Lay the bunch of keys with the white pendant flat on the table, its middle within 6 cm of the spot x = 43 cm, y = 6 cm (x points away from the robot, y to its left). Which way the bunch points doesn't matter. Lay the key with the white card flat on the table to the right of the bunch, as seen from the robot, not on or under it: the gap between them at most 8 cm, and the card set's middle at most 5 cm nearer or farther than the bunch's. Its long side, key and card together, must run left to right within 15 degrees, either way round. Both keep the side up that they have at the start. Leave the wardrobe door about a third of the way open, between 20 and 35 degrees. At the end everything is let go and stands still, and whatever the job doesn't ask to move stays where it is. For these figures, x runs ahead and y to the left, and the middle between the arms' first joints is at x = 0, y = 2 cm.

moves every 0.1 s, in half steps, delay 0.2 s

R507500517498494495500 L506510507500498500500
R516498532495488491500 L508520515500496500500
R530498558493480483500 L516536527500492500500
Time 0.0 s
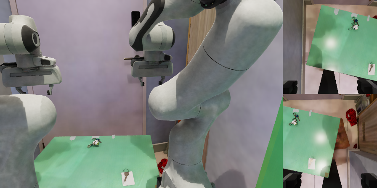C517 R512551452498600502596501527078e546467342 L393553416501600500595499530078e426467307

R540500579488472479500 L523550535500488500500
R537504571487478481500 L523546531498490499500
R538506578483476479495 L527554533498488499500
R543504582483472476495 L528558538499486497500
R541502581484472477500 L528556538499486497500
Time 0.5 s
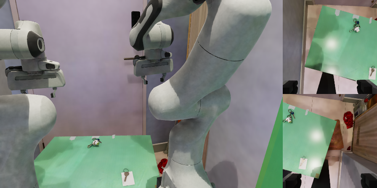C517 R516550461506600502592493538076e544464349 L395558420499600500594500533078e425465312

R543500587483472476500 L533562542499486497496
R546502590482470474500 L533564547499484497500
R544502585483472474500 L531560546499484497500
R544502589483472474496 L532562549497484496500
R546502590482470474500 L533564551497484496500
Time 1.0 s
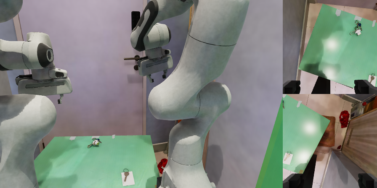C517 R523549475520598499583484554071e539461365 L399568426499600500592501540071e423462323

R544500585483472476500 L531560550499484497500
R545500588483472476500 L532564553499484497500
R547500593483470474500 L534568554499484497500
R544500585483472474500 L531562550497484496500
R544500589483472474500 L531566552496484498500
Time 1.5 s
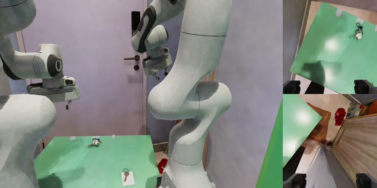C517 R531549492536593498567476570066e536461382 L404579435499600500588501548071e420461339

R545500592482470474500 L531568555498484499500
R543500587483472474500 L529564551497486501500
R544502589483472474496 L529566551497486501496
R547502593483472474500 L528568553497486501500
R544500585485474475500 L525564550499488502500
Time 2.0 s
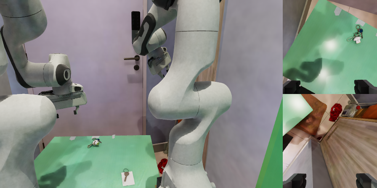C517 R537548505548588500551472582065e533463394 L409588442500600499583501556071e417462353

R544500589483474474500 L526568552499486502500
R545500592484472473500 L528570553499486502500
R541500586485474475500 L527566550497486501500
R544500589485474475496 L527568550497486501500
R545500592484472473500 L526570552499486502500
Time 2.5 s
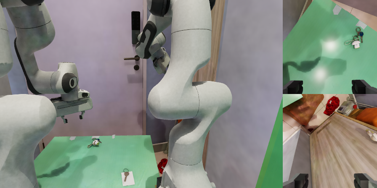C517 R544547520560580504531472591060e531467405 L413599449500600498578501562064e414466367

R542500589485474475500 L522566551499488502500
R542502593485472475500 L522570551498486504500
R544502598485470475500 L523572553498486504500
R542502593487472476500 L521568550498486504500
R542504598489470477500 L523570553501486503500
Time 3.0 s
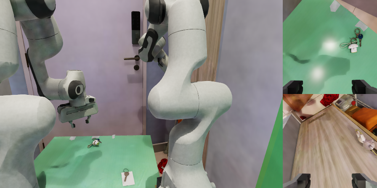C517 R551546534570570510511475596054e530473415 L418609457500600497573502569064e413473380

R542504602490470475500 L523572555501486503500
R540504597489472477500 L521568550500488504500
R541504599489470477495 L521570550500488504500
R542504602488468474495 L522572552500486504500
R540502597489470477500 L521566550500488504500
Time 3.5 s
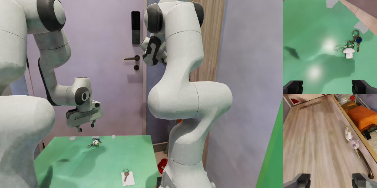C517 R558545549577561519491481598053e530479425 L423619465500600497567503574064e414481392

R540502597489470477500 L520564547500488504496
R539502594489472477500 L515558543501490503500
R536502588491474478500 L513552537501490503500
R528504571493480483500 L509540528501492503505
R524506562494482484500 L506534525501494503500
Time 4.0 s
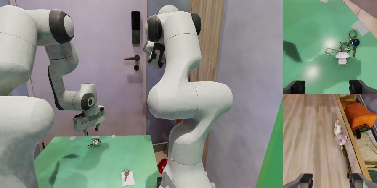C517 R565544563580552530471490595048e531487433 L427629472500600496561503579058e416490400

R520504556493484486500 L506528520501494503500
R518504551495486487500 L507526519
R516504545494486488500 L506524516
R516504541496488489500 L507522514
R513504533497490492500 L504520511499496502500
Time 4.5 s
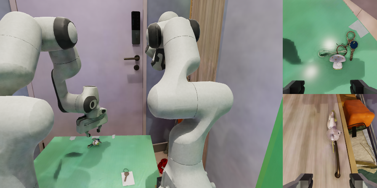C517 R569544572581547535462495593048e532493438 L428633475500600496559503581060e417494404

R514504531497492492500 L504518511
R512504530497490492500 L504518511
R513504533497490492500 L504518511499494502500
R513504528497492492500 L505518509498494504500
R511506523498494495500 L504516506
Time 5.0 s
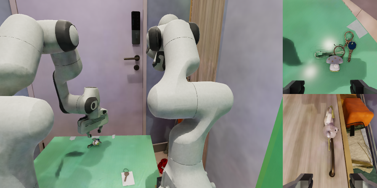C517 R570544576581545539458498591048e533496440 L429635477500600496558503581060e418497405

R508506520498494495500 L503512504
R506506516498496495500 L502510501
R507506514497496496500 L500508500
R505506513 L500508500
R506506512 L500506500
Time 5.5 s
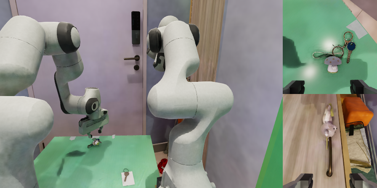C517 R571544577581544539457499590048e533497441 L430636478499600496557503582060e418498406

R505504509
R502502505
hold
hold
hold
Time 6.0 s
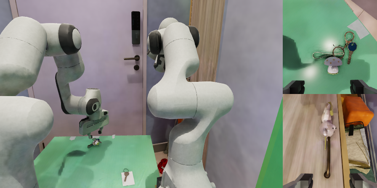C517 R572545579581543540455501590048e534499442 L430637478498600496556505583060e419499406

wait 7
R513506502 L497514505501502498500
R526514506 L497530512
R547524513 L494556517501504498500
R563534521 L493576523
R552528520 L494566522503506499500
R550528526503500499495 L496562518503506499500
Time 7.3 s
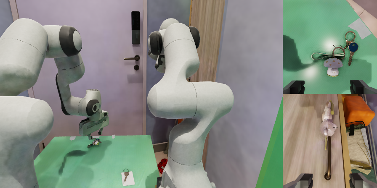C517 R575546579581543540455501590048e535500443 L429640479498600495556505583060e419501408

R541524526503500499495 L499552517505506498500
R535520528503500499495 L499544515505506498500
R532518526500500500494 L499534515505506498500
R530514525500500500491 L498526513504504500500
R525514523 L498520513504504500500
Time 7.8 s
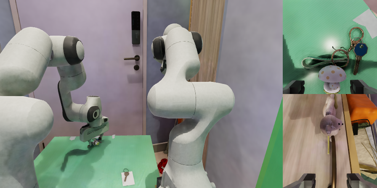C517 R585552582581543540456501590032e539506446 L429651480498600493556506582060e419509412

R521512521 L499516511504504500500
R515510516 L499512511505504498500
R513510515 L500510509505504498500
R515510516 L500508509505504498500
R515510514 L500508509505504498500
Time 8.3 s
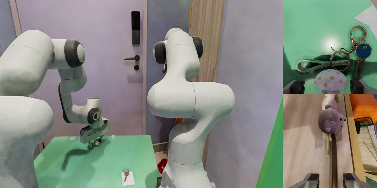C517 R588553584582542540455502590031e540510448 L429652480498600493556506582060e419511413

R514510513501500503496 L500508509505504498500
R510508511 L499508506504504500500
R506506510501500503490 L498506504503504499495
R503504508501500503495 L499504502502502501495
R501504507 L499500502502500501495
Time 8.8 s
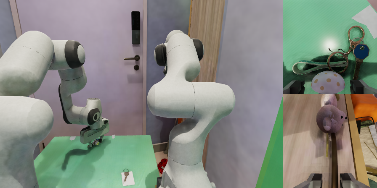C517 R590554585582542540455502589023e542512449 L429653481499600495558505582060e419512413

R505504503500502504505 L500498500500500500490
R505502503 L500498500500500500490
R504502502 L501498498500500500490
L501498498500500500490
L501498498500500500495
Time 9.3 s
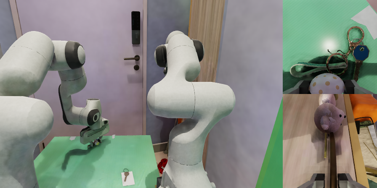C517 R590555586581543540455500589016e542513449 L429654481499600496558504581041e419513413

L501498498500500500495
R498500499500500500495 L501498498500500500495
R498498499500500500495 L501498498500500500505
hold
R500500500 L500500500
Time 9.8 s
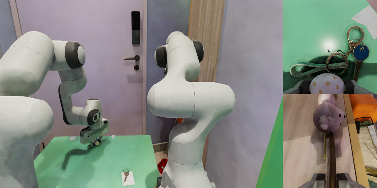C517 R590555587581543540455500589012e542514449 L429654481499600496558504581040e419513413

R500500500
hold
hold
R483498494500496500495 L500488500
R464498487500492500495 L500474500
R438498477500486500495 L501456494
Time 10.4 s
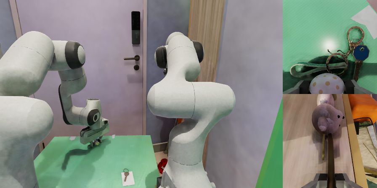C517 R590555587580543541455500589009e542514449 L429654481499600496558504581040e419512413

R413498468501480498495 L504438486
R399498461501476498495 L513438455498506499500
R391498455500476500505 L521446424497508501500
R388498451499474502500 L528460400496512500500
R391498450499474502500 L531470388498514499500
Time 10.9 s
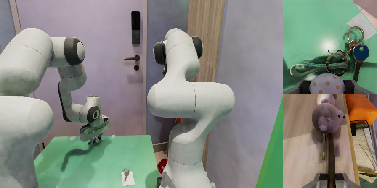C517 R583555584579542545450501587009e539507446 L430648480499600497559503580040e420508411

R410498457501476503500 L522478407498512499500
R412498456501476503500 L520478407500512500500
R411498453502476501500 L518478407499512502500
R424498459502478501500 L515478423499512502500
R419498455501478503500 L516480419499512502500
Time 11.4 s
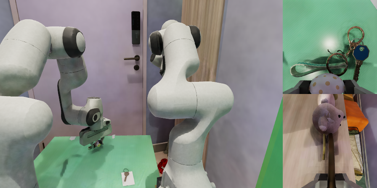C517 R572556579575543551443501582009e535498442 L435647465500600496564503577040e422501407

R415498451501478503500 L517482417501512503500
R409498445501476503500 L512500428501510503500
R403498438501474503500 L509516440501508503500
R399498432501472503500 L504524464
R395496428499472502500 L500530482
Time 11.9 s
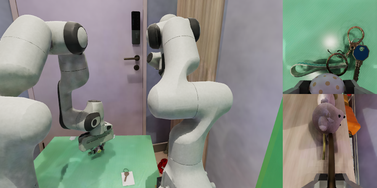C517 R563556574570542558436501577009e532491436 L439647452499600495569504573040e426497405

R397496424499472502500 L497528492
R402496427499474502500 L497526496
R420496440501478503500 L499520502
R429496444501480503500 L500514504
R437496450501480503500 L501510507
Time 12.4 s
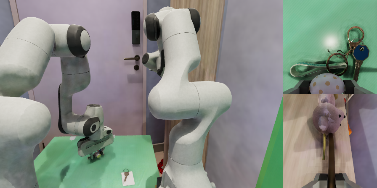C517 R551556565563542565428501569009e529484429 L439651448499600495570504572040e428499406

R443496453501482503500 L502506505
R445496456501484503500 L502506505
R449496458500484504500 L502506505
R456496466501486503500 L502506505
R458496467501486503500 L501506503
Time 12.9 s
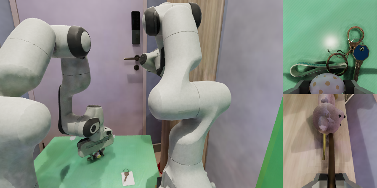C517 R545556560559542569424501565009e528480425 L439652448499600496570504571040e428500406

R458496467501486503500 L502504501
R458496467501486503500
R458496467501486503500
R460496468501488503500
R462496469500490504500
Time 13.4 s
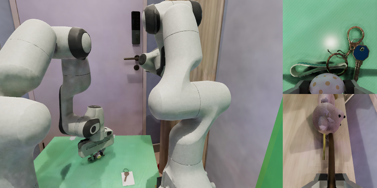C517 R542556558557542570422501563009e528478423 L439653448498600496570504571040e428501407

R465496472498490504528 L498500499500500500518
R467496476501490503528 L498500499500500500518
R474496476499492502520 L498500499500500500512
R485498475499494502500
R492498474
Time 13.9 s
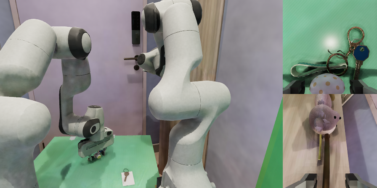C517 R539555557555542572420501560038e527477422 L439653448498600496570504572059e428501407

R496500476
R500500478
R499500484
R500500491
hold
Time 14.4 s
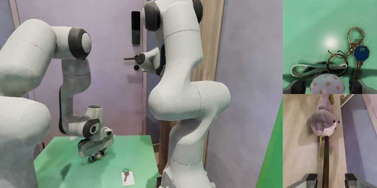C517 R538555554553543573419501558036e528476420 L439653449498600496570504572057e428501407

hold
R500502504
R500502504
R500502504
R500502504
R500502504
R500502504
R500502504
R500502504
R500502504
R500502504
R492496494 L500478500
R485490484 L500456500
R474482470 L505428494500504500500
R470472455 L509402486498506499500
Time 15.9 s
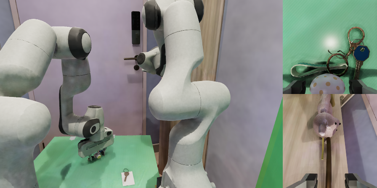C517 R537555553553543573419500558036e528475419 L439652449498600496570504572057e428500406

R473470450 L511400481496508498500
R475460437 L528416456496518500495
R472454429 L542440436496528500495
R472454425 L550460422494534499500
R470450424 L557476417494538499496
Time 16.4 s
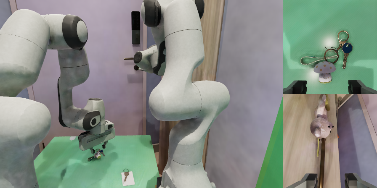C517 R531552550551543575418500557036e527473415 L442641448499600498573502568051e428492401

R472450425498506499500 L561482418496540498500
R475452426496506498500 L558484426498538499500
R479456432495504497500 L558486426500540500500
R484460437495504497500 L559486426501540498500
R487466443495504496500 L555486431501540498500
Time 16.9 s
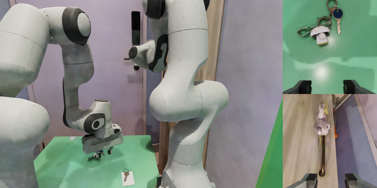C517 R525544541551542575418497557036e528468406 L453640434499600495587503550042e433488396

R491472449495504496500 L553486430500540500496
R493476455495504496500 L552486432500540500500
R495480460493504497500 L549484435502538501500
R498484466493506497500 L551484434502540501496
R501488470495506497500 L550486437502538501500
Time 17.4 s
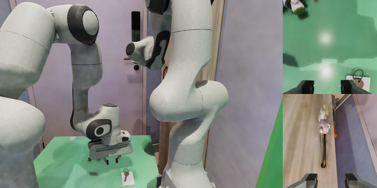C517 R522539536551542575418497557036e529465400 L466640420499600495596502528035e441487393

R503492475495504496500 L545486444501536498500
R503494475495504496500 L530486461501526498500
R502494477495504496500 L521486470502522501500
R502494477495504496500 L518486475502520501500
R501494479 L517486477502520501500
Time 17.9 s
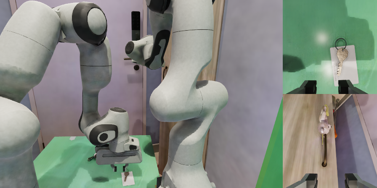C517 R521538535551542575418498557036e530465398 L475640409499600495600501508028e450487388

R502494486 L517486479502518501500
R504496491 L513486482502514501500
R505500498 L508486488502510501500
R504502502 L504486491503510499500
R502504505 L504486491501510498500
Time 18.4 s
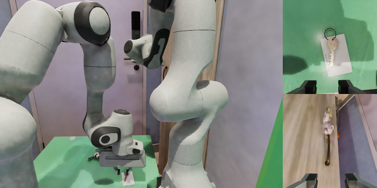C517 R521537531553543573419500559036e531464396 L479640404498600495600501498028e453487386

R500502504 L505486489500510500500
R497502505 L507486490500510500500
R497502505 L506486492502508501500
R497502505 L505486494502506501500
R499502506 L502486496
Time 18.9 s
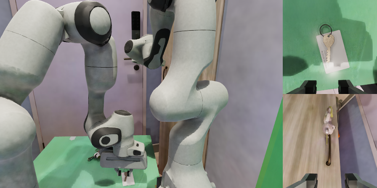C517 R522537531553543573419500559036e531464396 L481640402499600495600501494028e454487385

R500502504 L500486500
R500502504 L496486503
R497502505 L496486503
R497502505 L496488503
R497502505 L497490501
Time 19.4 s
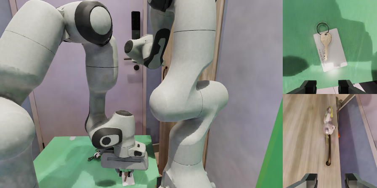C517 R522537531553543573419500559036e531464396 L482640402499600496600501493028e455487384

R497500505 L498494499
R498500504
R498500504
hold
hold
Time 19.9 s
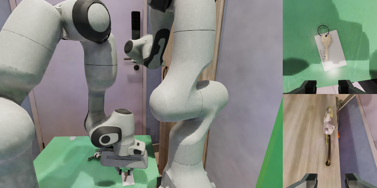C517 R522537532553543573419500559036e531464396 L481638402499600497600501492028e454485383

hold
hold
hold
hold
L501514516
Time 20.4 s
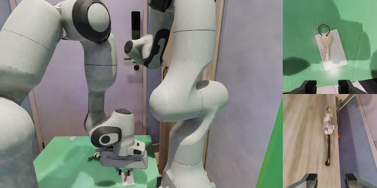C517 R522537532553543573419500559036e530464396 L481638402498600496600501492028e454486383

L501526529500502500500
L503542541
L501556545
L502562543
L501554531
L503552521
L503546512
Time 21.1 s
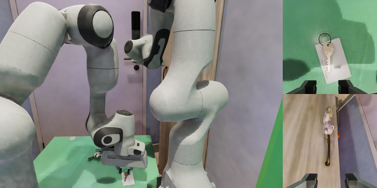C517 R521537532553543573419500559036e530464396 L481643407497600497600502491028e455489386

L506544507
L506542507
L506536505
L506534505
L507532503
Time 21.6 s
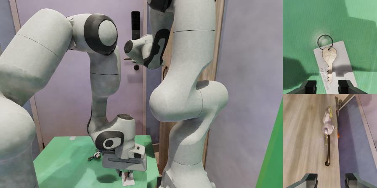C517 R521537532553543573419500559036e530464396 L480648409496600496599503491028e457494390

L507532503
L507530503
L507528503
L507524503
L505520503
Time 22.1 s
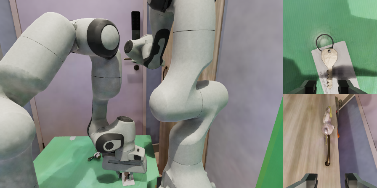C517 R521537532553543573419500559036e530464396 L480651409496600496599503491028e458497391

L505518503
L506516501501500494495
L506514501500500496495
L504512500499500497495
L502506501501500498494
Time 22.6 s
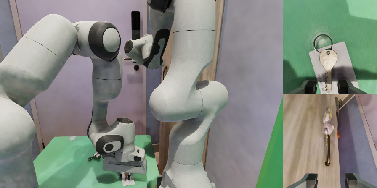C517 R521537532553543573419500559036e530464396 L481653410498600496600502490019e459499392

L502502501500500500494
L500500500500500500494
L498500499500500500495
L500500500500500500495
L498500499499500502495
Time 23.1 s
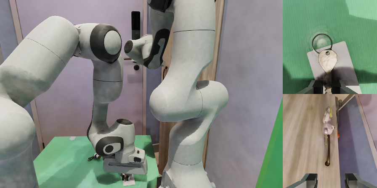C517 R521537532553543573419500559036e530464396 L481654410499600496600501490009e460500393

L498500499499500502495
L498500499499500502495
L498500499499500502507
hold
hold
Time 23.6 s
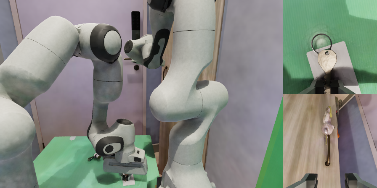C517 R521537532553543573419500559036e530464396 L481654410499600496600501490008e460500393

hold
L498480499
L498460499
L494444513500510500500
L492430525499520497500
L484438543499534497500
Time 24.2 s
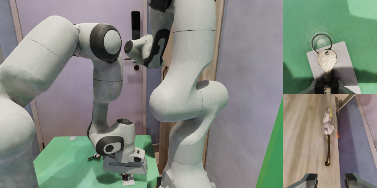C517 R521537532553543573419500559036e530464396 L481653410498600496599502489008e458499393

L475450557499544497500
L469466565500550496500
L472478569500552496500
L475486570500554496500
L480490570500556496500
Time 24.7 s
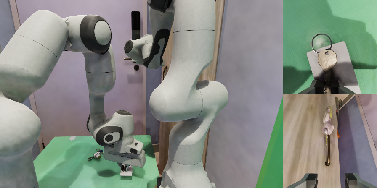C517 R522537532553543573419500559036e531464396 L478647419498600496595501468008e450494395

L484494572500556496500
L484498572500556496500
L483500574500556496500
L483502574500556496500
L482504576500556496500
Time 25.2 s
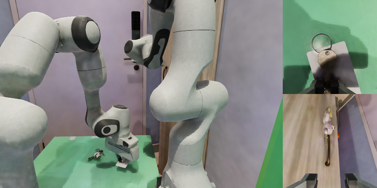C517 R522537532553543573419500559036e531464396 L473645432498600496579499438008e439495400

L482504576500556496500
L482504576502556496500
L482504576502556496500
L481504577502556496500
L483502578502556496500
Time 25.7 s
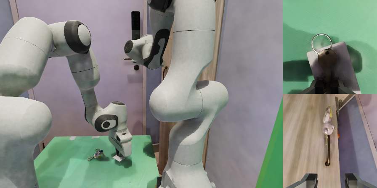C517 R522537532553543573419500559036e531464396 L469646445498600495553497415008e429499406

L482502580502556496500
L480502579502556496500
L481506577502554496500
L482510571502550496500
L488510554504536497500
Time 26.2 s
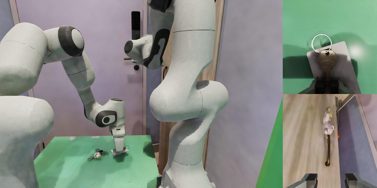C517 R522537532553543573419500559036e531464396 L466646458498600494521495402008e421504409

L494520537503524499500
L498526523503514499500
L500528518503510499500
L499526515504508500500
L497522516504508500500
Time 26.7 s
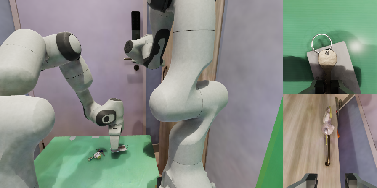C517 R522537532553543573419500559036e531464396 L464650465499600494503494400008e417510412

L497514516504506502500
L495512515505506503500
L495512515505504503500
L494512513505504503500
L494510513505504503500
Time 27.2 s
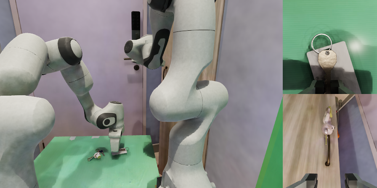C517 R522537532553543573419500559036e531464396 L464654465500600493502493400008e417514414

L494506513505504503500
L496502514505504503517
L496500514507504503517
L496498514507504503512
L496496514507504503500
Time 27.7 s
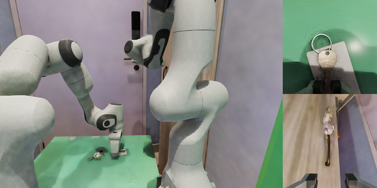C517 R522537532553543573419500559036e531464396 L464656465500600493502493400019e417515414

L498496510506502501500
L499498506
hold
hold
hold
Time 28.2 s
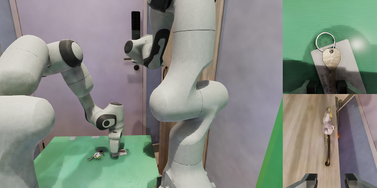C517 R522537532553543573419500559036e531464396 L463656467498600495499495400025e417516414

hold
hold
L499478497
L499458497
L497422496
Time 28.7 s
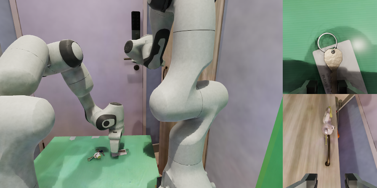C517 R522537532553543573419500559036e531464396 L464655467499600496500496400025e417515414

L494386493
L470358484
L444342473494498504500
L412346462492500503500
L422388459492502503500
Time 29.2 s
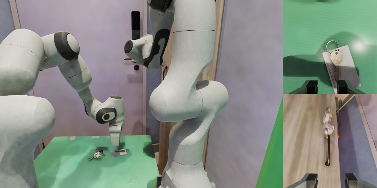C517 R522537532553543573419500559036e531464396 L464643470500600499500499400025e415507411

L410398453492502503500
L406404446490502502500
L400396446491504500500
L401396448491504500500
L406400451493504501500
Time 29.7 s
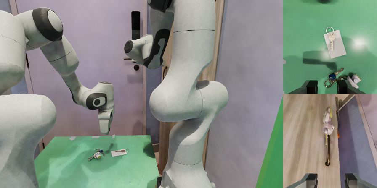C517 R522537532553543573419500559036e531464396 L448622468500600499502499400025e406489398

L428420455492504503500
L450438456492504503500
L474460461493504501500
L489476466493504501500
L496486471493504501500
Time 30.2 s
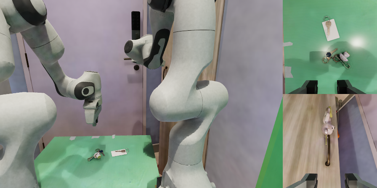C517 R522537532553543573419500559036e531464396 L435610465499600499502499400025e401480388

L498490477494504499500
L497490479494502499500
L496488480494502499500
L495488482494502499500
L496490489
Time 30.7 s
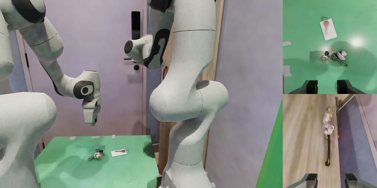C517 R522537532553543573419500559036e531464396 L435609463499600498501498400025e402478386

L496494494
hold
hold
hold
hold
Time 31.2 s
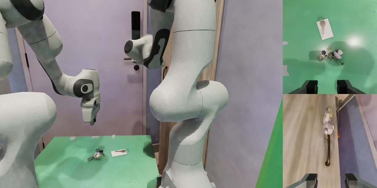C517 R522537532553543573419500559036e531464396 L434607461499600496500496400025e402477384

hold
hold
hold
hold
hold
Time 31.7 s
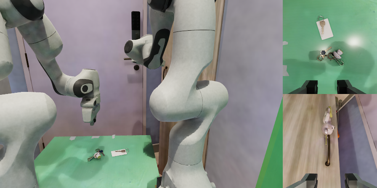C517 R522537532553543573419500559036e531464396 L434607461499600496500496400025e402477384

hold
hold
hold
hold
hold
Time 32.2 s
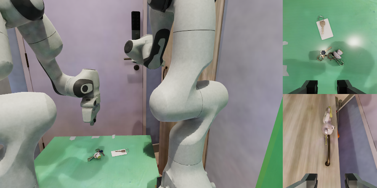C517 R522537532553543573419500559036e531464396 L434607461499600496500496400025e402477384

hold
hold
hold
hold
hold
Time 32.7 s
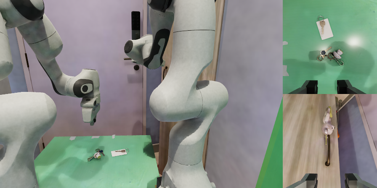C517 R521537532553543573419500559036e531464396 L434607461499600496500496400025e402477384

done
